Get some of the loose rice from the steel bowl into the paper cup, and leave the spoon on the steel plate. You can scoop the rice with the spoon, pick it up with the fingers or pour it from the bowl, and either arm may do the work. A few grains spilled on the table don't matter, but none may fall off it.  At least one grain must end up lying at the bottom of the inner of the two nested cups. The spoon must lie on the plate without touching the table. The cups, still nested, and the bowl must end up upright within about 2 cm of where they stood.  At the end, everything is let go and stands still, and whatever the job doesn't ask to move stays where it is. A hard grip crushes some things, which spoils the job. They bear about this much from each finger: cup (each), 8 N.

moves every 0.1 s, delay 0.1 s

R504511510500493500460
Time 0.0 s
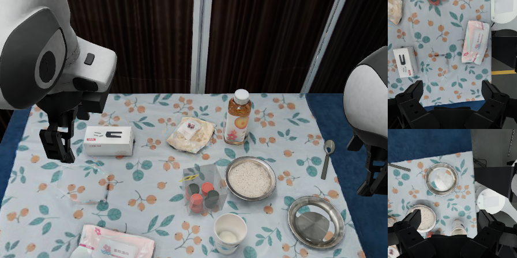C551 R579634335499600499491499400085e571547220 L457630347498600503490503401085e445548227

R508521520500486500460
R509524522500485500460
R512532527499483500460
R513535531499480499464
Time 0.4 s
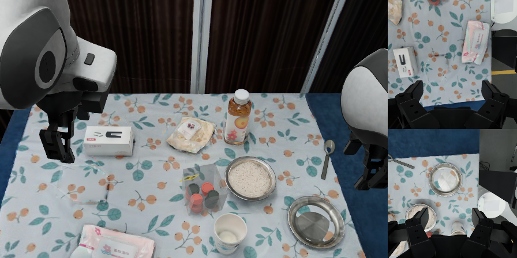C551 R581639340499600500503500400055e571545225 L457630347498600503490503401085e445548227

R511530528499482499473
R512531531499481499482
R513532534499479499490
R512527530500482499500
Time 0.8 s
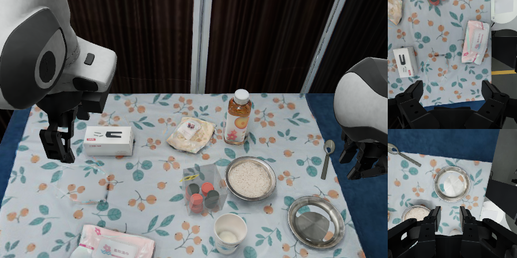C551 R584648347499600499521500402028e574541236 L457630347498600503490503401085e445548227

R513530532500481499500
R514532534500480499500
R513527530500482499500
R514530532499481499500
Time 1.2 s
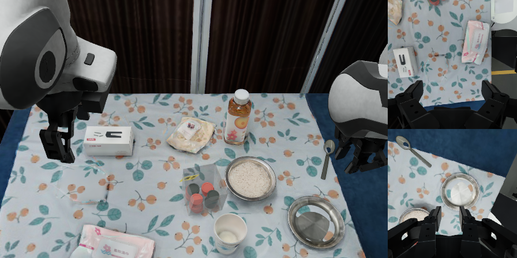C551 R587655355499600500538500407028e575540249 L457630347498600503490503401085e445548227

R515532534499479499500
R513528530500482499500
R514531532500481499500
R515534534500480500500
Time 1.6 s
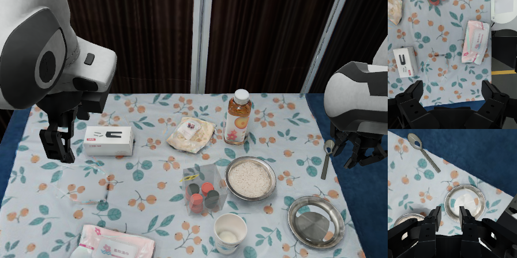C551 R590663362500600500554500416028e576540261 L457630347498600503490503401085e445548227

R512529530500482500500
R513532532500482500500
R512535534500480501500
R510530530500483501500
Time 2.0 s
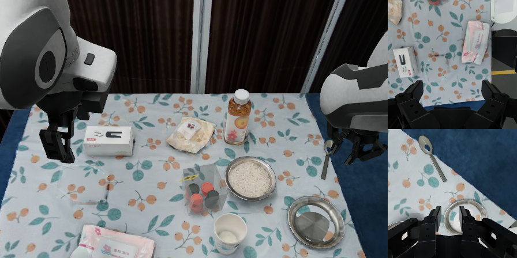C551 R594670370501600499569499428028e577542273 L457630347498600503490503401085e445548227

R511534531500482501500
R513536533500481501500
R511532529501484501500
R513535529501483501500
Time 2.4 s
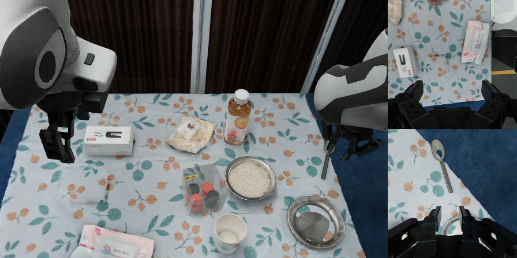C551 R597679377501600499581499441028e577546285 L457630347498600503490503401085e445548227

R513536528501482501500
R511534526501483501500
R509532524501487501500
R506529521501491501500
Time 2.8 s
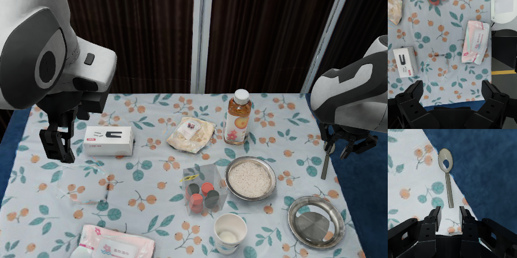C551 R600687383501600499590499455028e578551294 L457630347498600503490503401085e445548227

R504525518501493501500
R502521516501495501500
R502517514501496502500
R502515512501497502500
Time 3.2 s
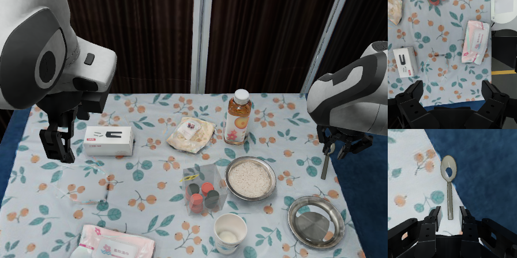C551 R601693386502600499592498461028e579555300 L457630347498600503490503401085e445548227

R502513511501497502500
R502513510502498501500
R501513510502498501500
R500512509
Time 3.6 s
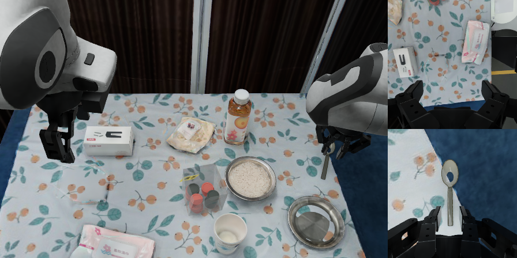C551 R602695388501600499593498463028e579557303 L457630347498600503490503401085e445548227

R500510507
R500507506
R500505505
R500504505
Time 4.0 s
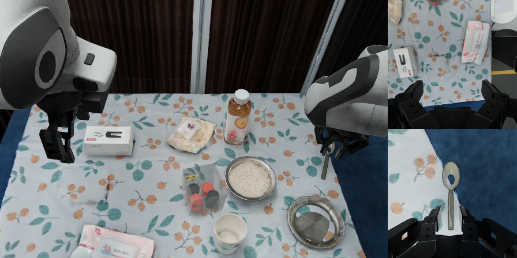C551 R602697389501600499593498463028e579558304 L457630347498600503490503401085e445548227

R500504504
R500504502
R500503501
hold
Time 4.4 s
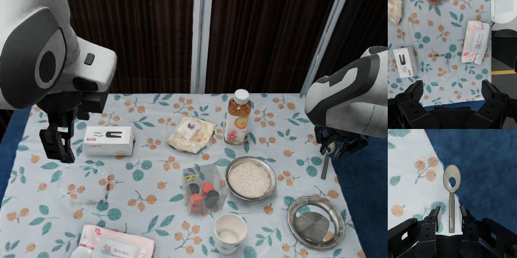C551 R602698390500600500593500464028e580559305 L457630347498600503490503401085e445548227

hold
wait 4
R501506498500499500500
R501513497
R502517496
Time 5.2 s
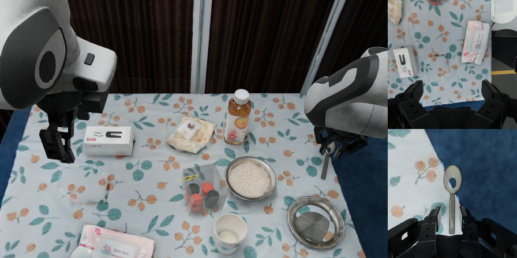C551 R602699390500600500593500464028e580559306 L457630347498600503490503401085e445548227

R502519495
R501517496
R501515497
R500510498
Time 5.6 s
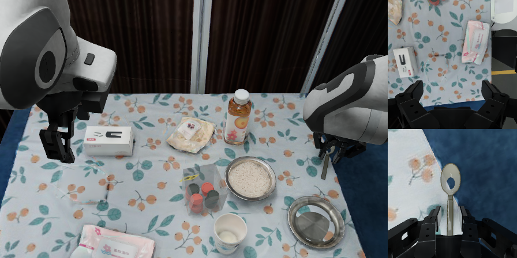C551 R603704389500600500593500464028e581561308 L457630347498600503490503401085e445548227

R500507499
R500506500
R500506500
R500506500
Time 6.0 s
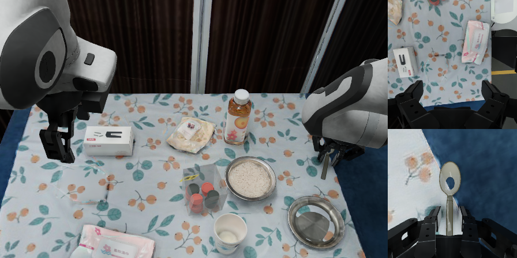C551 R603705389500600500593500464028e581562309 L457630347498600503490503401085e445548227

R500507500
R500507500
R500507500
R500507500
R500507500
R500507500
R500507500
R500507500
R500507500
R500507500
R500503500500499500472
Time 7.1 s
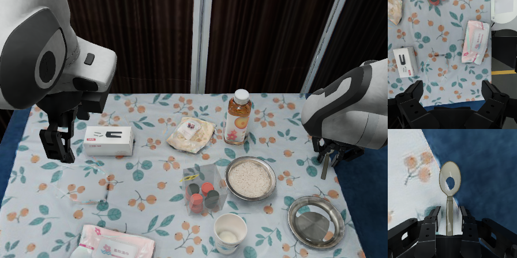C551 R603706389500600500593500464028e581562309 L457630347498600503490503401085e445548227

R500500500500499500472
R499500500500499500475
R495501502500499500484
R493501502500499500492
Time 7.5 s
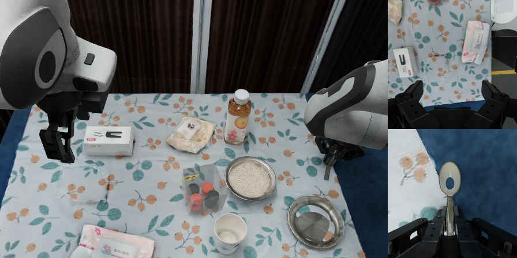C551 R604706389500600500594500465008e581562309 L457630347498600503490503401085e445548227

R495501501500499500492
R497491498500500500492
R497481496
R493467487498500500492
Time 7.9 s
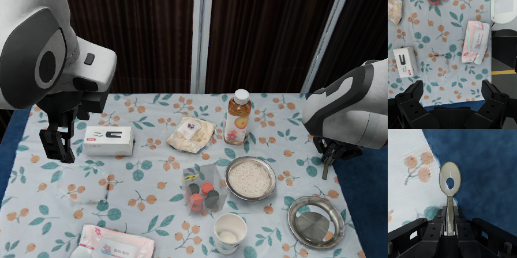C551 R603705389500600500594500465008e581561308 L457630347498600503490503401085e445548227

R488453478
R481446460496500501492
R475444444495500501492
R479457448495501500492
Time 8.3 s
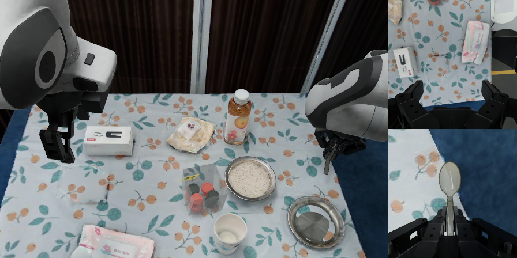C551 R600695386498600499594502466008e580556301 L457630347498600503490503401085e445548227

R480468445495501500492
R481477445495501499492
R480482442495501499492
R479486440495501499492
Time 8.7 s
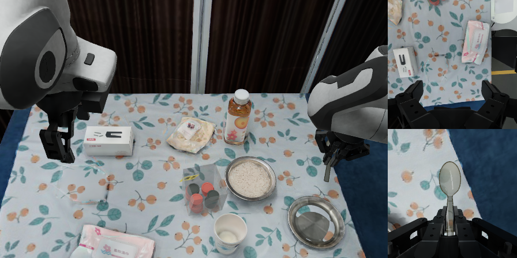C551 R594688374496600496594502465008e578549290 L457630347498600503490503401085e445548227

R478488439496501499492
R477490438496501499492
R478496439496501499492
R479502441496500498492
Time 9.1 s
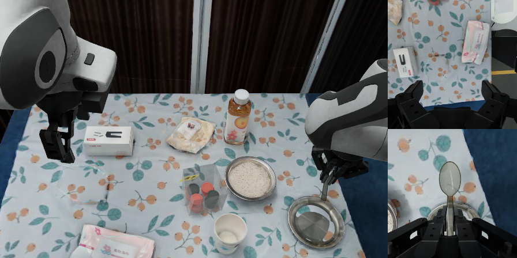C551 R589687359495600492594502465008e577545281 L457630347498600503490503401085e445548227

R482505445497500498492
R487504458
R490507466
R493509473
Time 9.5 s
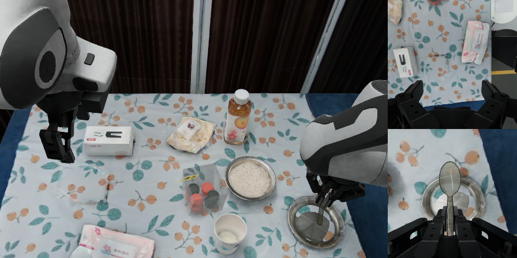C551 R585690347494599489594501465008e576543276 L457630347498600503490503401085e445548227

R494510476500501498492
R494510479
R494508482
R494507485
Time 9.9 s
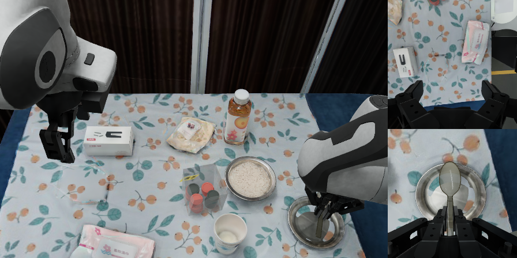C551 R584694342495599489594501465008e576543275 L457630347498600503490503401085e445548227

R494507487
R494507488
R494508488
R494508489
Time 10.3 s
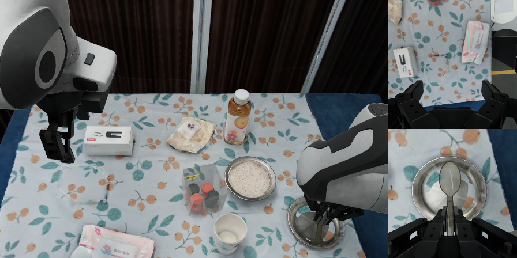C551 R584695340495599489594501465008e576543276 L457630347498600503490503401085e445548227

R494507491
R495505493
R495503494
R495503495
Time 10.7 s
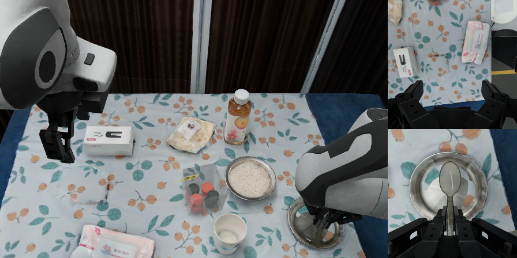C551 R583696339495599489594501465008e576543276 L457630347498600503490503401085e445548227

R495502495
R495502495
R496502496
R498501497
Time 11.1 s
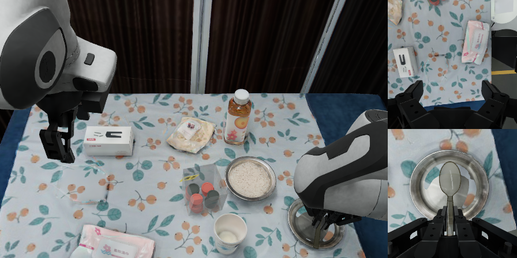C551 R582697338496599489594500465008e575543276 L457630347498600503490503401085e445548227

hold
hold
R502499500
R502499500
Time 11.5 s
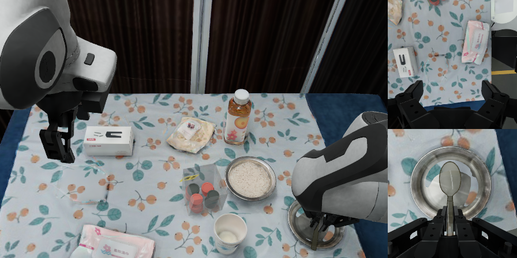C551 R582697338496599489593500464008e575543276 L457630347498600503490503401085e445548227

R502499500
R502499500
hold
hold
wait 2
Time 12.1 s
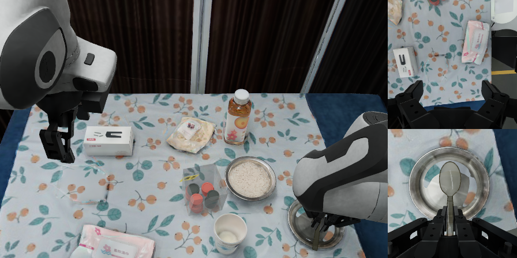C551 R582697338496599489593500464008e575543276 L457630347498600503490503401085e445548227

hold
R500504501
R500509501
R500512501
R500515501
R500516500
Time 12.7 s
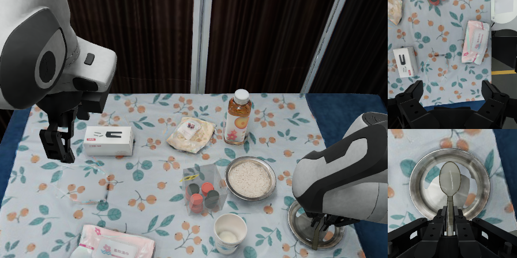C551 R582698338496599490593500464008e575543277 L457630347498600503490503401085e445548227

R499517501
R499516502
R499514502
R498511503
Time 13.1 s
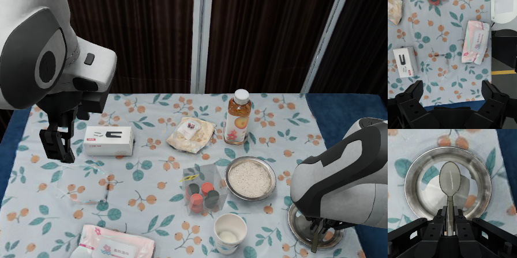C551 R583701337497599490593499465008e575544280 L457630347498600503490503401085e445548227

R498508504
R498506504
R498505504
R498505504
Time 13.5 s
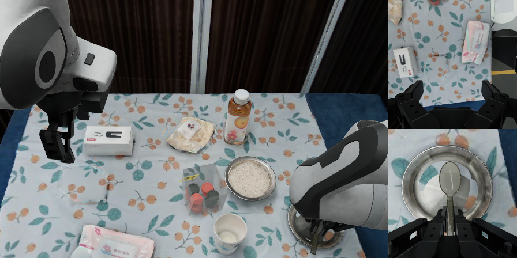C551 R583702337497599490593499464008e575545282 L457630347498600503490503401085e445548227

R498505504
R498504503
R498503502
R499501500
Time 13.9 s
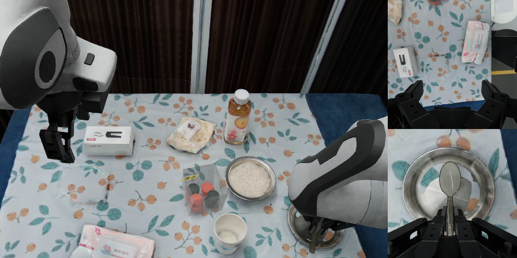C551 R582703338496599489593500464008e575546284 L457630347498600503490503401085e445548227

R500500500
hold
hold
R501499499499500501514
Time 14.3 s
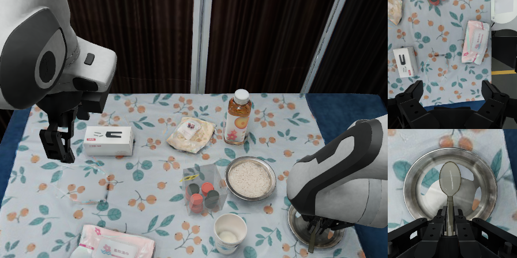C551 R582704338496599489593500464008e575546284 L457630347498600503490503401085e445548227

R501499499499500501513
R501499499499500500513
R501499499499500500505
hold
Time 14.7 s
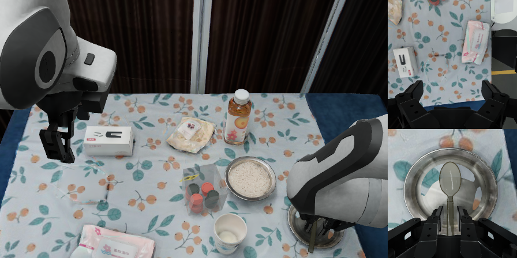C551 R582704339496599489594500465021e575546284 L457630347498600503490503401085e445548227

hold
hold
hold
hold
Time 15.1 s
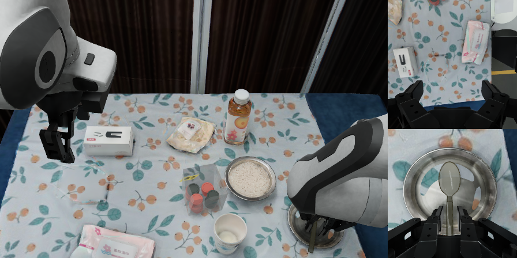C551 R582704338496599489593500464021e575546284 L457630347498600503490503401085e445548227

hold
hold
hold
hold
R503491500
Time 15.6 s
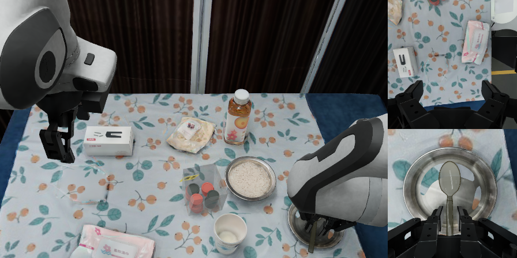C551 R582704338496599488594500465021e576546284 L457630347498600503490503401085e445548227

R505482500
R509467500502501499500
R513454500504501499500
R516441499506502498500
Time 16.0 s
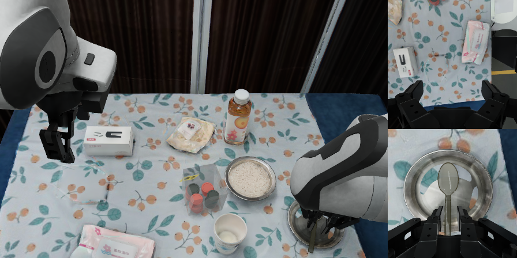C551 R584699339496599488594499466021e576544278 L457630347498600503490503401085e445548227

R517433497507502498500
R517428494508502498500
R517427492509502498500
R516427490509502498500
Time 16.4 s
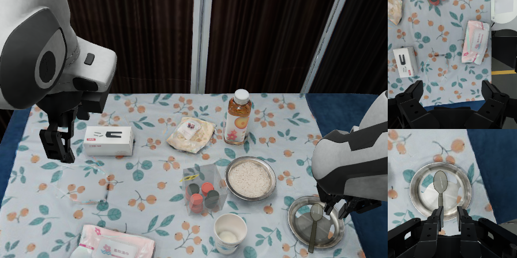C551 R590681341499600493594499466021e575541260 L457630347498600503490503401085e445548227

R515428490508501498500
R509449490506501499500
R503470491504501500500
R498488493
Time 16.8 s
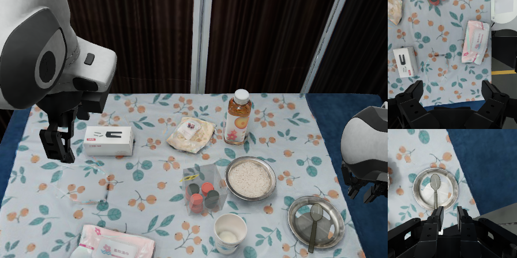C551 R595662341501600499593499465021e574540242 L457630347498600503490503401085e445548227

R497500494
R497504494
R497504495
R497502497
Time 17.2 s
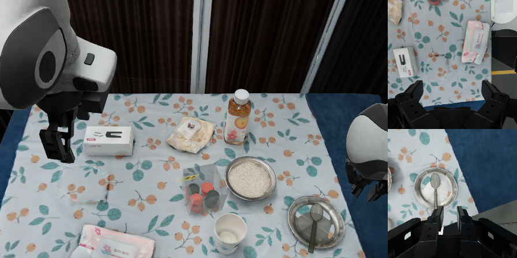C551 R595662339501600498593499464021e573541239 L457630347498600503490503401085e445548227

R497500499
R497499501
R497498502
R498498502
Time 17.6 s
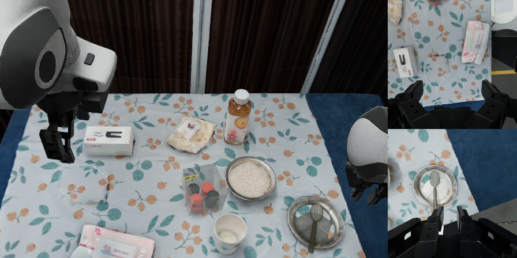C551 R595663339500600499593500464021e574541238 L457630347498600503490503401085e445548227

R498499502
hold
hold
hold
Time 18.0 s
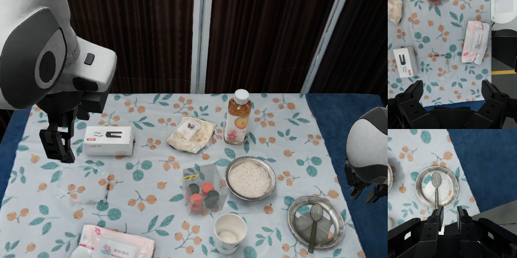C551 R594662339500600500594500465021e574541238 L457630347498600503490503401085e445548227

hold
L513508502500507500460
L525516504500514500460
L527518505500515500460
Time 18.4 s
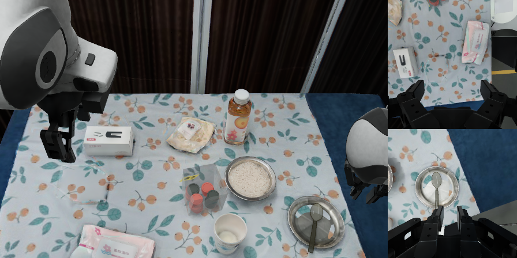C551 R594662339500600500593500464021e574541238 L458631347498600504486503401072e445548228

L534524506499518500460
L538526507499521500467
L533522507499518499477
L536523508499519499487
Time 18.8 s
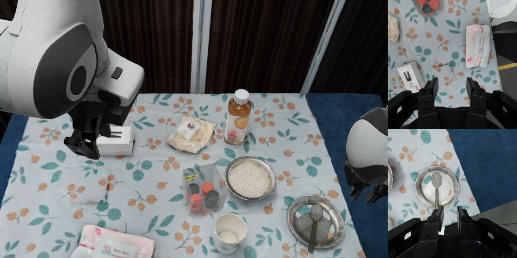C551 R594662339500600500593500464021e574541238 L468637349497600504468503405032e443546233

L538523508499521499500
L533519508499518498500
L537520508499519498500
L540520510499521499500
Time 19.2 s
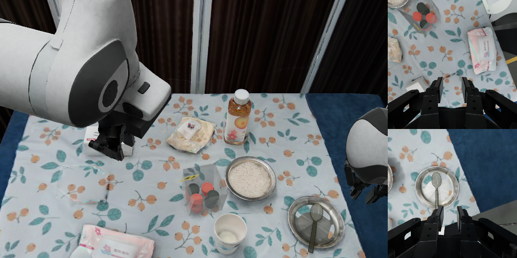C551 R594662339500600500593500464021e574541238 L477642351498600504451503413029e443543240

L536516509499518499500
L540517511498519499500
L543517512498520499500
L537515512498518499500
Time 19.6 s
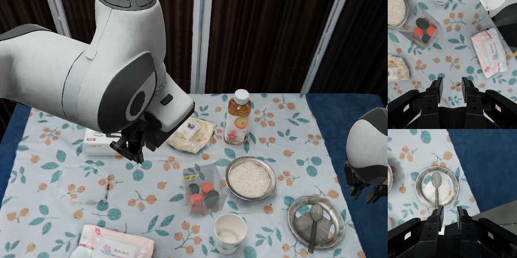C551 R594662339500600500593500464021e574541238 L487647353498600504435502424029e445541247

L540517512498519499500
L542518513498521499500
L537516511498518499500
L540517512498519499500
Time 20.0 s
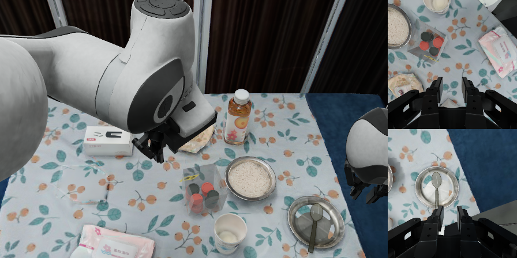C551 R594662339500600500593500464021e574541238 L497651355499600504422501437029e448540256

L543519512498520499500
L537516512499518499500
L540518512499519499500
L542520513499521499500
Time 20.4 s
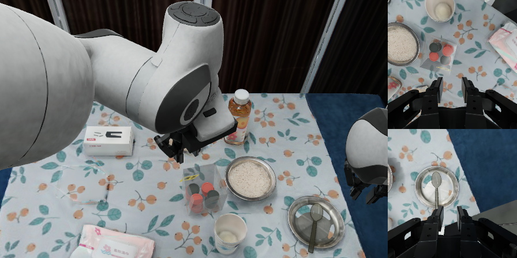C551 R594663339500600500593500464021e574541238 L508655357499600503412501452029e452540265

L536518511499518499500
L538521512499519500500
L540523512499521500500
L535520512499518500500
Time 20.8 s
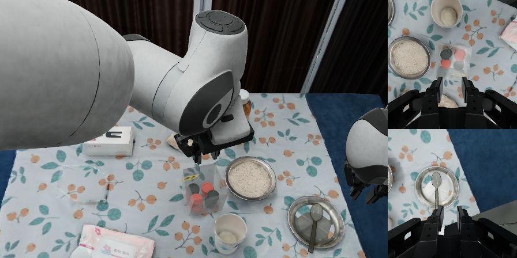C551 R594663339500600500593500464021e574541238 L518660359501600503405501469029e457541273

L536524512499520501500
L537527513500522501500
L531524512500519501500
L532529512500520501500
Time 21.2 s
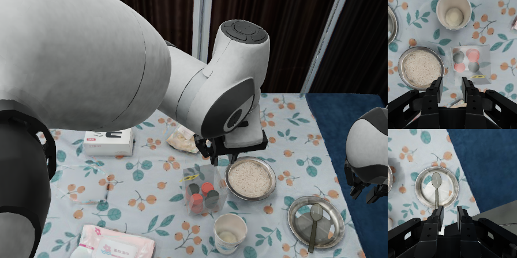C551 R594662339500600500593500464021e574541238 L527666361501600502401501488029e462543281

L533533511500521501500
L528530511501519501500
L528535509500520500500
L526537508500520500500
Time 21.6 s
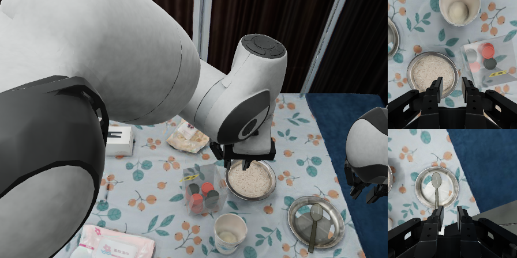C551 R594662339500600500593500464021e574541238 L535674362501600501400501506029e468546289

L522534508500519500500
L519532507501514501500
L515529506501510500500
L513525505501508500500
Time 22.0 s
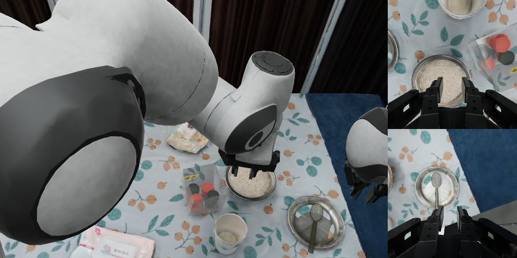C551 R594662339500600500593500464021e574541238 L540683363501600501402500520029e472550296

L510521504501506500500
L509518504501505500500
L508515504501505500500
L507513504501504500500
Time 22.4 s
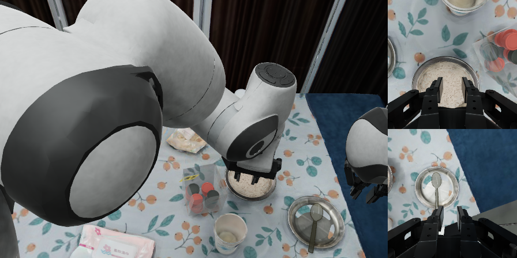C551 R594662339500600500593500464021e574541238 L542688363501600501403500524029e475553299

L507513504501504500500
L507513504501504500500
L506512504501504500500
L505509504501503500500
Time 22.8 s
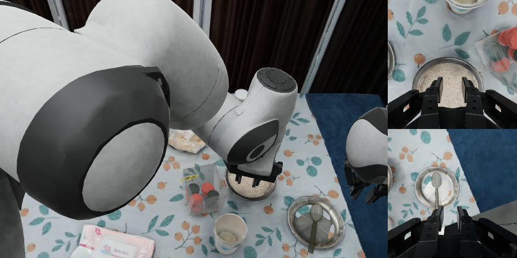C551 R594662339500600500593500464021e574541238 L543691363501600501403500526029e476554301

L504507505
L504504505
L504503505
L503503504
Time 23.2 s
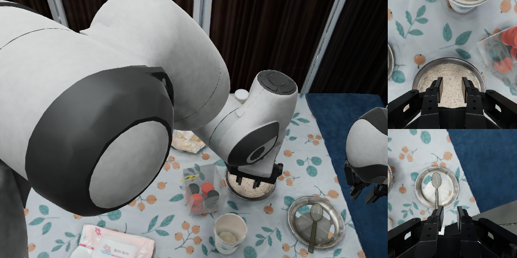C551 R594662339500600500593500464021e574541238 L543691363501600501403500526029e476555302

L503504504
L502504503
L502503502
L501502502
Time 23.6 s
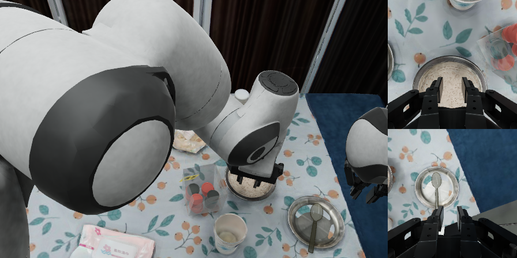C551 R594662339500600500593500464021e574541238 L544692364501600502404500528029e477555302

hold
hold
hold
hold
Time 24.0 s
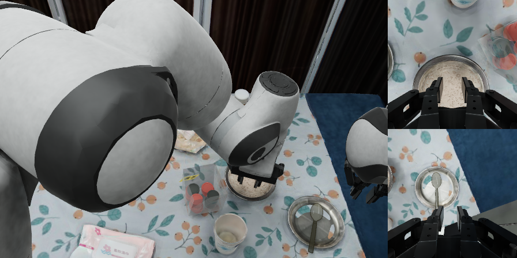C551 R594662339500600500593500464021e574541238 L544693364501600502404500528029e477556303

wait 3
L500505496
L500509494
L500512493
L499512492
L498513494
L498512496
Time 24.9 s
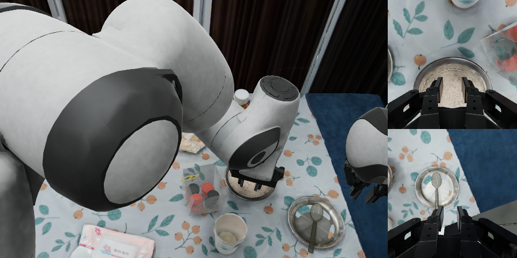C551 R594662339500600500593500464021e574541238 L544695363501600502404500529029e478557303

L498510497
L498510497
L499510497
L499508497
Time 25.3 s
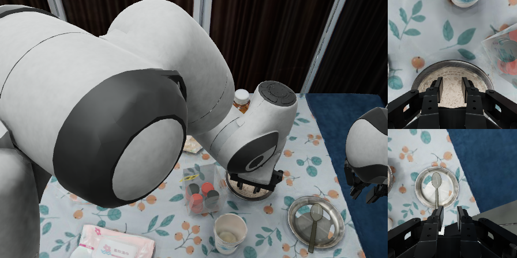C551 R594662339500600500593500464021e574541238 L544698363501600502405500530029e479558304

L499506497
L499504498
L499504498
L499504498
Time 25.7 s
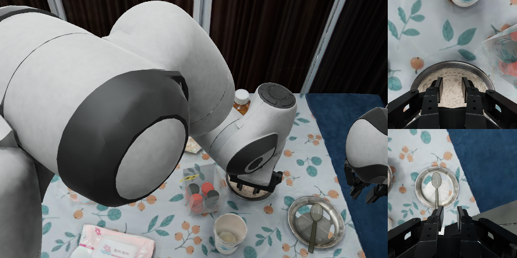C551 R594662339500600500593500464021e574541238 L544699363501600502404500529029e479558305

L499504497
L499504497
L499504497
L499504497
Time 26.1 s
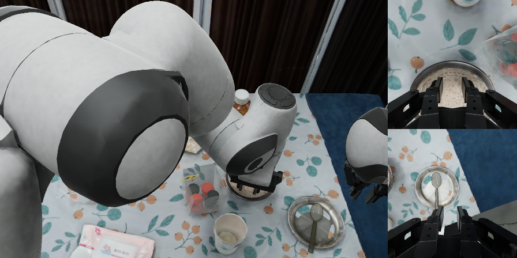C551 R594662339500600500593500464021e574541238 L544699363501600502404500528029e479558305

L500504502499500500471
L502504506499500500471
L501504505499500500474
L500505504499500500484
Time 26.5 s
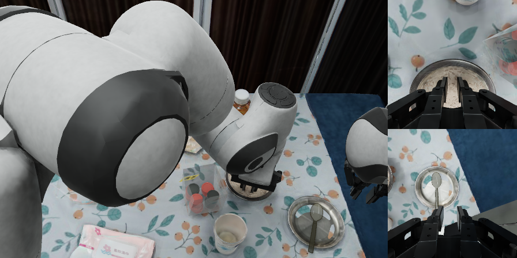C551 R594662339500600500593500464021e574541238 L544698364501600503404500528006e479558305

L501505503499500500494
L501505502
L501505502
L501496502
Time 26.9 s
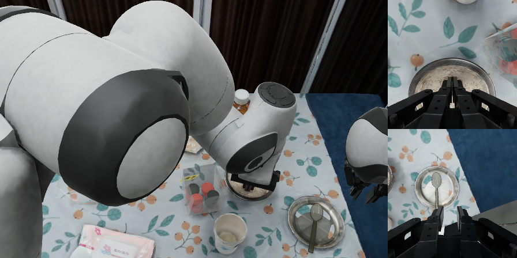C551 R594662339500600500593500464021e574541238 L545698364501600503404500528001e479558305

L501487502
L501487502
L500487502
L499488500
L498489499
L498490499
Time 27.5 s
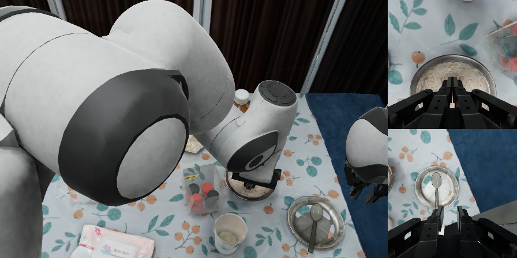C551 R594662339500600500593500464021e574541238 L545698365501600503404501528001e479558305

L498490499
L498490498
L499491498
L500494497
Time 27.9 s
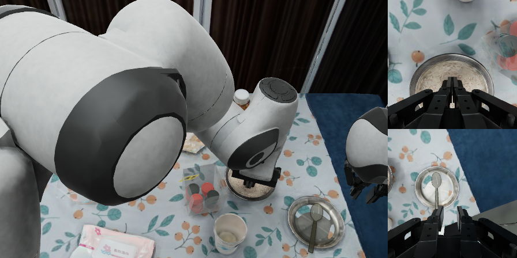C551 R594662339500600500593500464021e574541238 L545696365501600503404500527001e479558305

L500497497
L500500497
L499502498
L499502499
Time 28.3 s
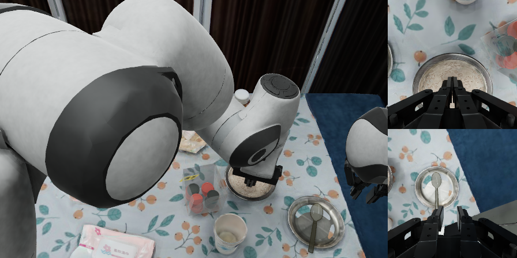C551 R594662339500600500593500464021e574541238 L545694365501600502404500528001e478557304

L499502499
L499502499
hold
hold
hold
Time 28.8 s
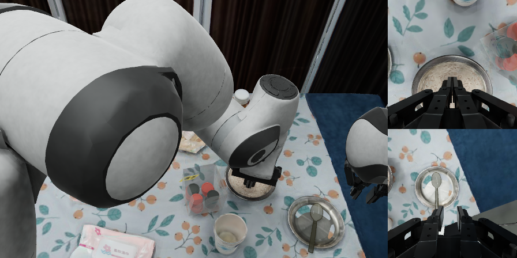C551 R594662339500600500593500464021e574541238 L544695364501600501404500528001e478557304

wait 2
L500504499500500500530
L500507497500500500530
L500508497500500500527
L501509498501500500518
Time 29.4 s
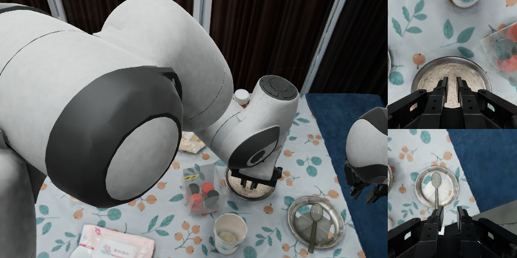C551 R594662339500600500593500464021e574541238 L544696363500600501404500528023e478557304

L502510499501500500509
L503511500
L503511501
L503512502
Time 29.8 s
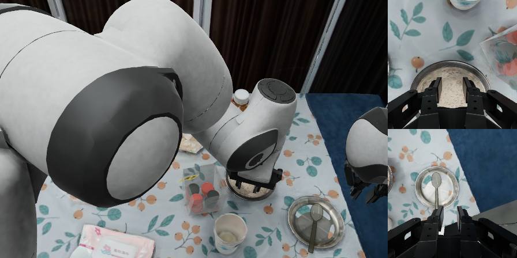C551 R594662339500600500593500464021e574541238 L544697362500600501404500528032e478557304

L503512502
L503510503
L503508503
L503506504
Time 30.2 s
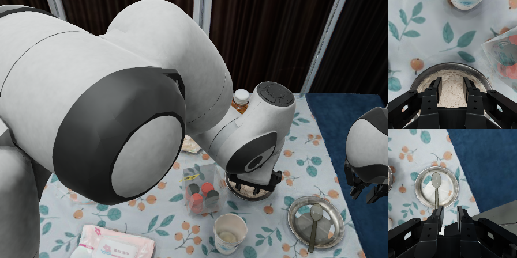C551 R594662339500600500593500464021e574541238 L544699362501600500404501528032e479558305

L503505504
L503505504
L503505504
L502504504
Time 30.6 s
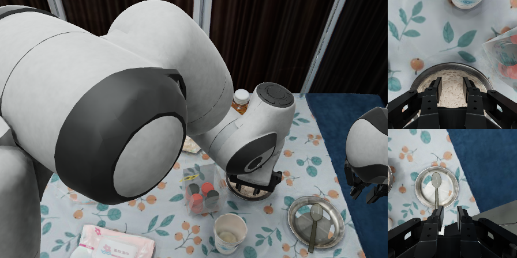C551 R594662339500600500593500464021e574541238 L544699362501600501404500528032e479558305

L502504503
L502504503
L502504503
L502504503
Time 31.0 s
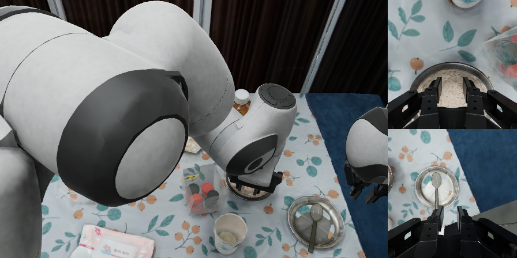C551 R594662339500600500593500464021e574541238 L544699362500600502404500528032e479558305

L502504504
L502504505
L502504504
L501504504
L501504503
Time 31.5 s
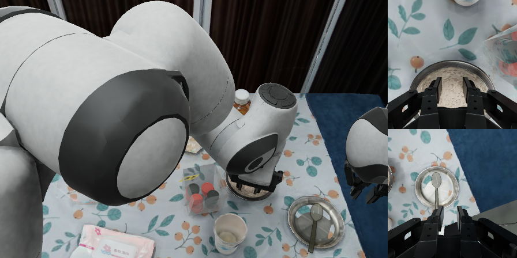C551 R594662339500600500593500464021e574541238 L544699363500600502404500528032e480558305

L501504502
L501504502
L501503502
L501503502
L501503501
L501503501
L501503501
L501495501
L501487501
L500487502
L499488502
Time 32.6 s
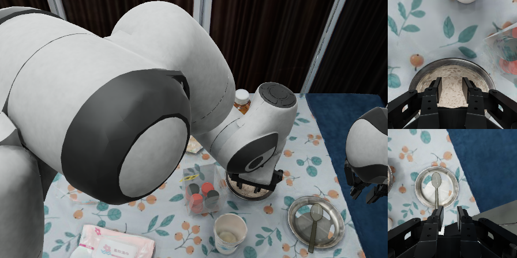C551 R594662339500600500593500464021e574541238 L545698364501600503404500528032e480559305

L497490500
L496491499
L496491498
L495491498
L496491498
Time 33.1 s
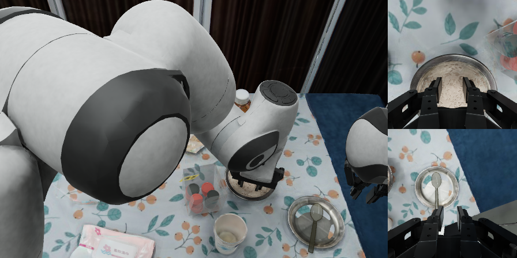C551 R594662339500600500593500464021e574541238 L545698365501600503404500528032e479558305

L497492498
L498493497
L499496497
L500499497
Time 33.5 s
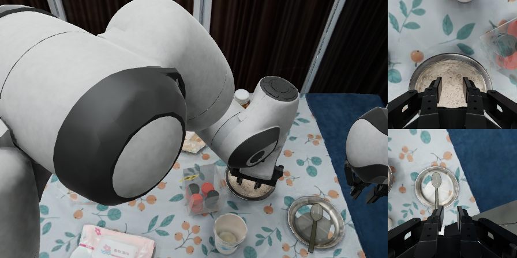C551 R594662339500600500593500464021e574541238 L544696365500600502404499528032e479558305

L499501497
L499502497
L499502498
L499502498
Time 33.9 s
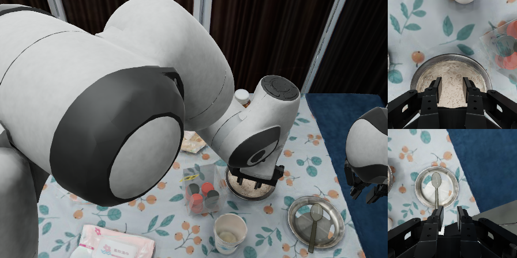C551 R594662339500600500593500464021e574541238 L544696365500600502404499528032e478557304

hold
hold
hold
hold
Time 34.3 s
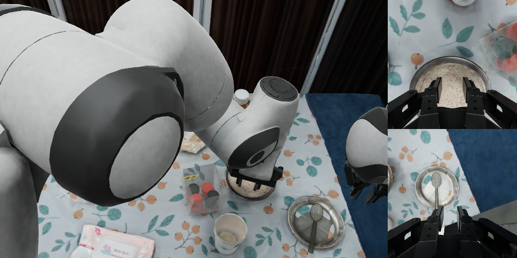C551 R594662339500600500593500464021e574541238 L544696364500600501404499528032e478557305

hold
hold
hold
hold
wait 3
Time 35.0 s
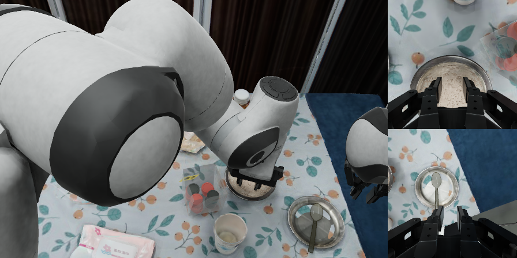C551 R594662339500600500593500464021e574541238 L544696364500600502404500528032e478557305

L500503500
L500506499
L500505499
L500507499
L501508500
L501509501
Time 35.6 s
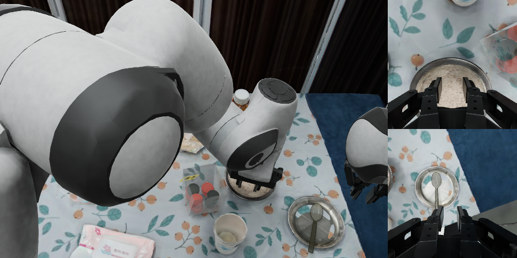C551 R594662339500600500593500464021e574541238 L544697363500600502404500528032e478557305

L501510502
L502510502
L502511503
L502510503
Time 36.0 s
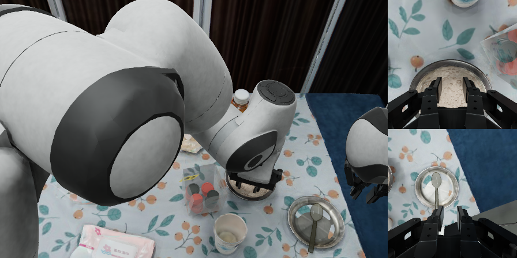C551 R594662339500600500593500464021e574541238 L544697363501600502404500528032e478557305

L502509503
L502508504
L502507504
L502507504
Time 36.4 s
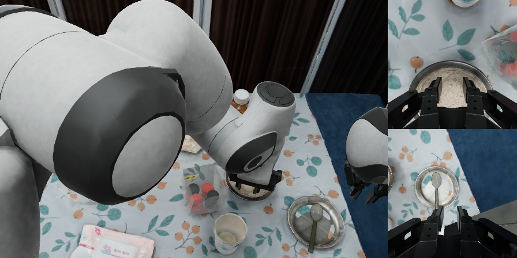C551 R594662339500600500593500464021e574541238 L544698363501600501404500528032e479558305

L502505504
L502503504
L502502504
L502502503
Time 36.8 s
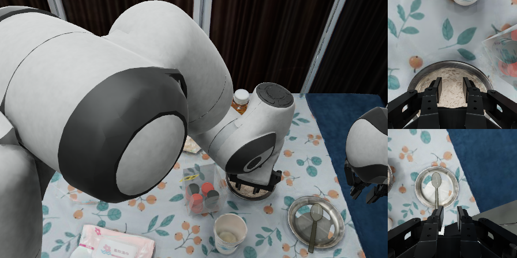C551 R594662339500600500593500464021e574541238 L544699364501600502404500528032e479559306

L501502501
L500502500
L499502499
L499502499
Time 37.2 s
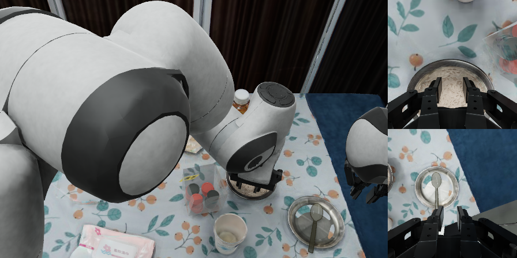C551 R594662339500600500593500464021e574541238 L544699364501600502404500528032e479559306

L499503498500500500468
L498504496500500500468
L498504495499500500472
L499505494499500500481
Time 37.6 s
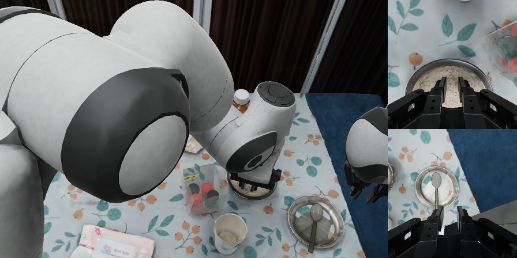C551 R594662339500600500593500464021e574541238 L544699365501600502404500528009e479559306

L499505494499500500491
L499505494499500500493
L499505494499500500493
L499505494499500500493
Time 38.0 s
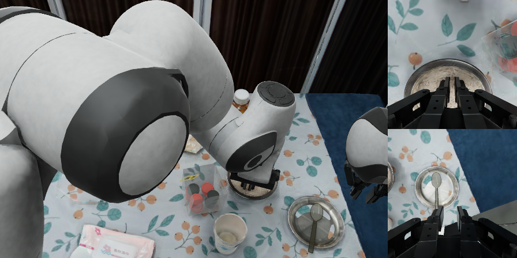C551 R594662339500600500593500464021e574541238 L544699365501600502404500528007e479559306

L499505494
L499505494
L499505494
L499505494
L499505494
L499505494
L501495494
L503485494
L503472489
L503459484
L495447472
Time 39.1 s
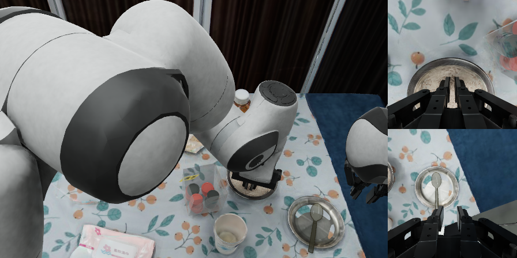C551 R594662339500600500593500464021e574541238 L546697364501600503404500529007e478557304

L487438463
L477442454
L468449449498498501493
L464459449
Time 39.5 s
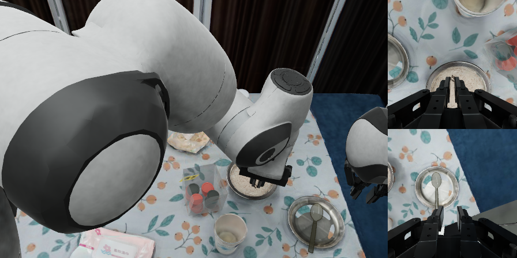C551 R594662339500600500593500464021e574541238 L546683357501600503404500529007e474551295

L461470448
L460477449
L461482451
L467486461498501500493
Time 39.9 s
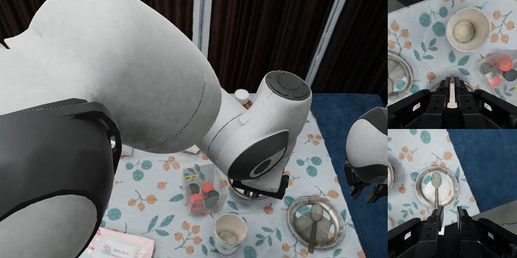C551 R594662339500600500593500464021e574541238 L539677345500600502404500527006e468545284

L471492467
L476498472
L479502474
L482503476
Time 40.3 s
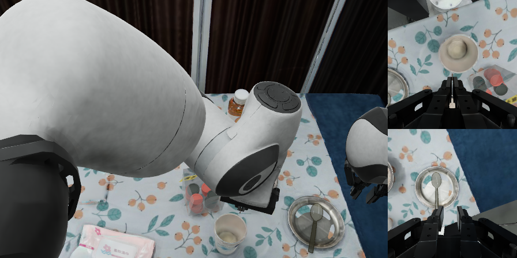C551 R594662339500600500593500464021e574541238 L534677339499600501404499528002e465543279

L500500500500500500500
L500500500
L501498502
hold
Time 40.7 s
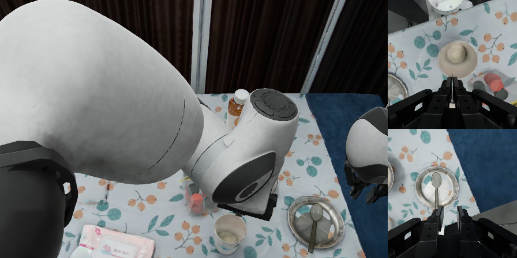C551 R594662339500600500593500464021e574541238 L535678338500600500404500528002e465543278

L496500498
L496499499
L496499499
L496499499
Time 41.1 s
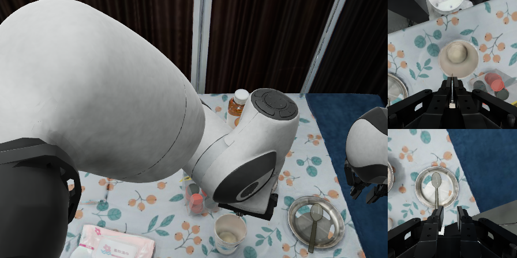C551 R594662339500600500593500464021e574541238 L534679338500600500404499528002e465543279

L497499498
L497499498
L497499498
L497499498
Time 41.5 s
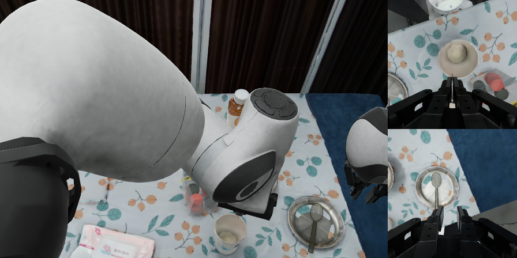C551 R594662339500600500593500464021e574541238 L534679338499600500404499528002e465543279

L497499498
L497498499
L498498499
L499497500
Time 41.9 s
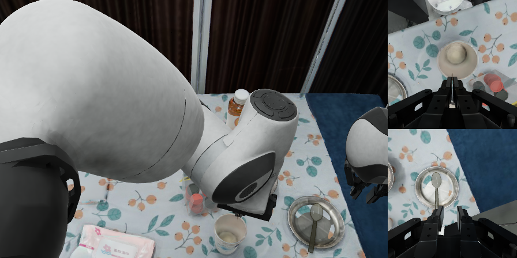C551 R594662339500600500593500464021e574541238 L534679337499600500404499528002e465543278

L499498500
hold
hold
hold
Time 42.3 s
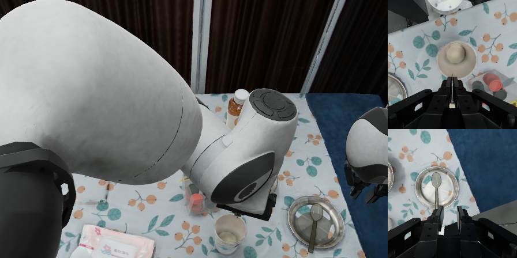C551 R594662339500600500593500464021e574541238 L533678337499600501404499528002e464542278

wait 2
L493502490
L487503481
L483503476
L485501477499500498497
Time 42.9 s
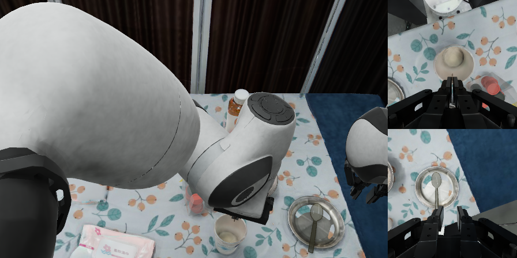C551 R594662339500600500593500464021e574541238 L530680334498600500404498528002e464542276

L492505484
L498508490
L502508494
L504510496
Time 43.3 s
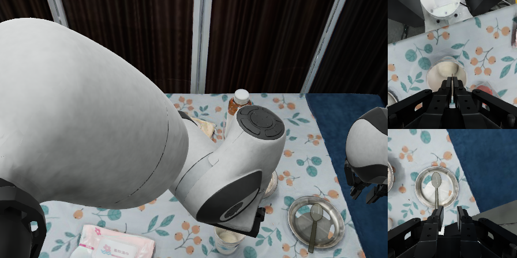C551 R594662339500600500593500464021e574541238 L527681331498600501404498528002e462541273

L506511497
L507513498
L507515498
L507516499
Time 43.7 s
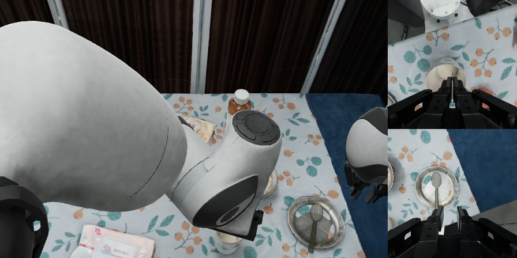C551 R594662339500600500593500464021e574541238 L527683330499600501404498528002e463542274

L507516499
L506513500
L506510501
L506507501
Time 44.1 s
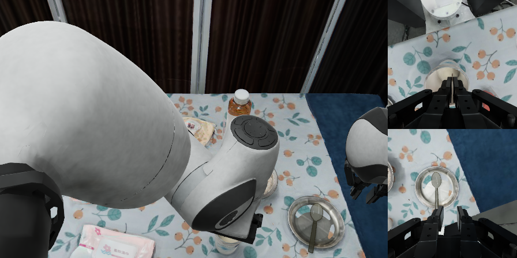C551 R594662339500600500593500464021e574541238 L527685330499600500404499528002e464542276

L505506502
L505505502
L505505502
L505505502
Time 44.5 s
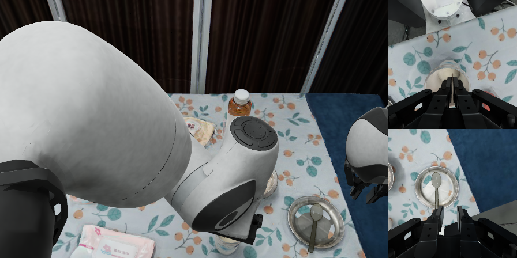C551 R594662339500600500593500464021e574541238 L527686330500600500404500528002e464542277

L504504501
L504502502
L503500502
L502499502
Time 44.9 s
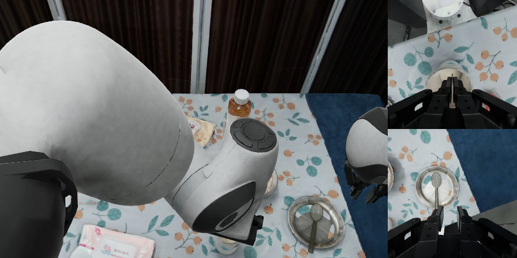C551 R594662339500600500593500464021e574541238 L528687330500600500404500528002e465543278

hold
hold
hold
hold
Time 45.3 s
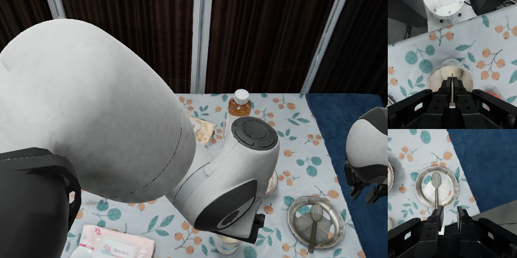C551 R594662339500600500593500464021e574541238 L529687330500600500404500528002e465543278

hold
hold
hold
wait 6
L499499499500500501514
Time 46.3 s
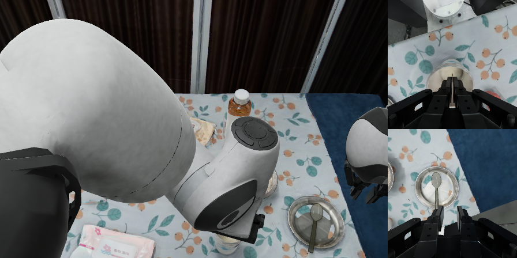C551 R594662339500600500593500464021e574541238 L529687330500600499404500528002e465543278

L499499500500500501507
L500499500501500500506
hold
hold
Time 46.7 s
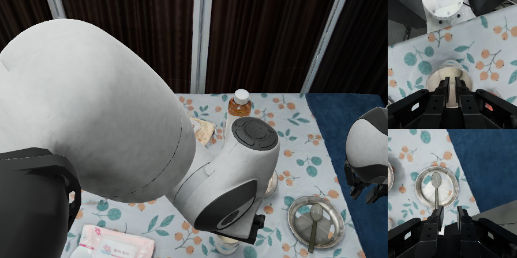C551 R594662339500600500593500464021e574541238 L528687330500600499404500528010e465543278

hold
hold
hold
hold
hold
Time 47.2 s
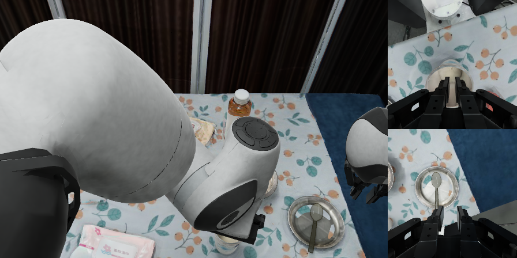C551 R594662339500600500593500464021e574541238 L528687330500600500404500529010e465543278

hold
hold
hold
L499490499
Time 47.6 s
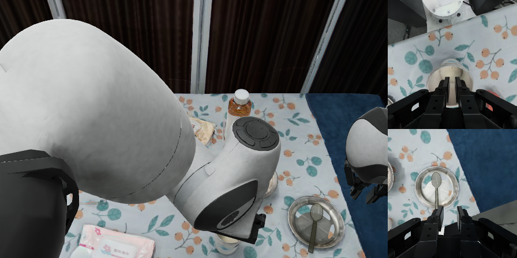C551 R594662339500600500593500464021e574541238 L529686330500600500404500528010e465542277

L499479499
L500463503
L501451505
L505444513
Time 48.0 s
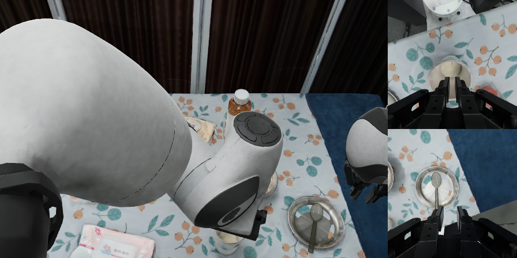C551 R594662339500600500593500464021e574541238 L529680332500600502404499527010e462542273

L508442520
L506459515497501500500
L504477509496501500500
L502493501495502500500
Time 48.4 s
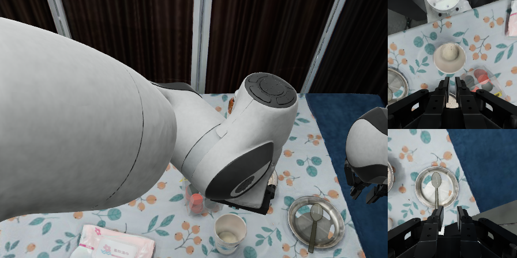C551 R594662339500600500593500464021e574541238 L530665338499600505404498526010e458540267

L501501497495502500500
L501503497495502500500
L501503497495502499500
L502502499496501499500
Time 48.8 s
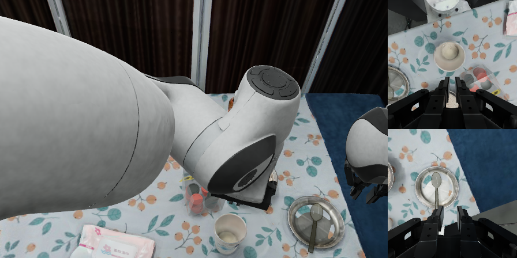C551 R594662339500600500593500464021e574541238 L530665337499600503404498527010e458540266

L502502500497501500500
L502501502
L502501501
L502500501
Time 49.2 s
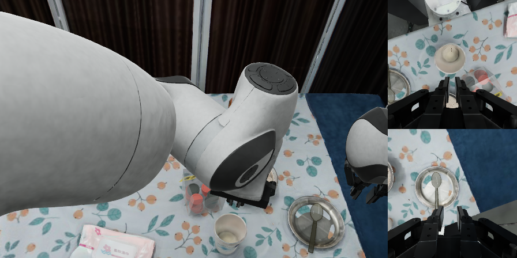C551 R594662339500600500593500464021e574541238 L530666337499600500404499528010e458540267

hold
hold
hold
hold
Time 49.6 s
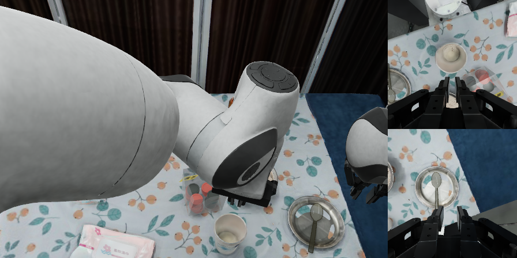C551 R594662339500600500593500464021e574541238 L531666337499600500404499528010e459540268

hold
hold
hold
hold
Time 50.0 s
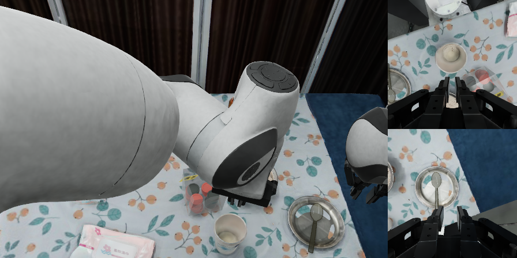C551 R594662339500600500593500464021e574541238 L531666337499600500404499528010e459540268

hold
hold
hold
hold
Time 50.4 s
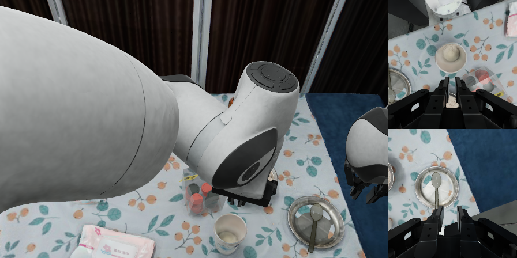C551 R594662339500600500593500464021e574541238 L531666337499600500404499528010e459540268

hold
hold
hold
hold
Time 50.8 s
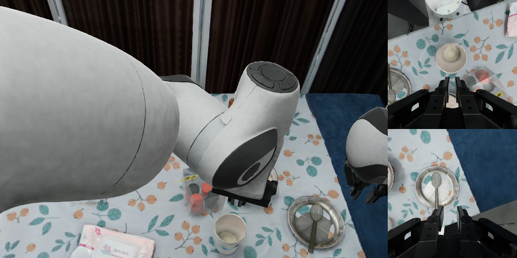C551 R594662339500600500593500464021e574541238 L531666337499600500404499529010e459540268

done
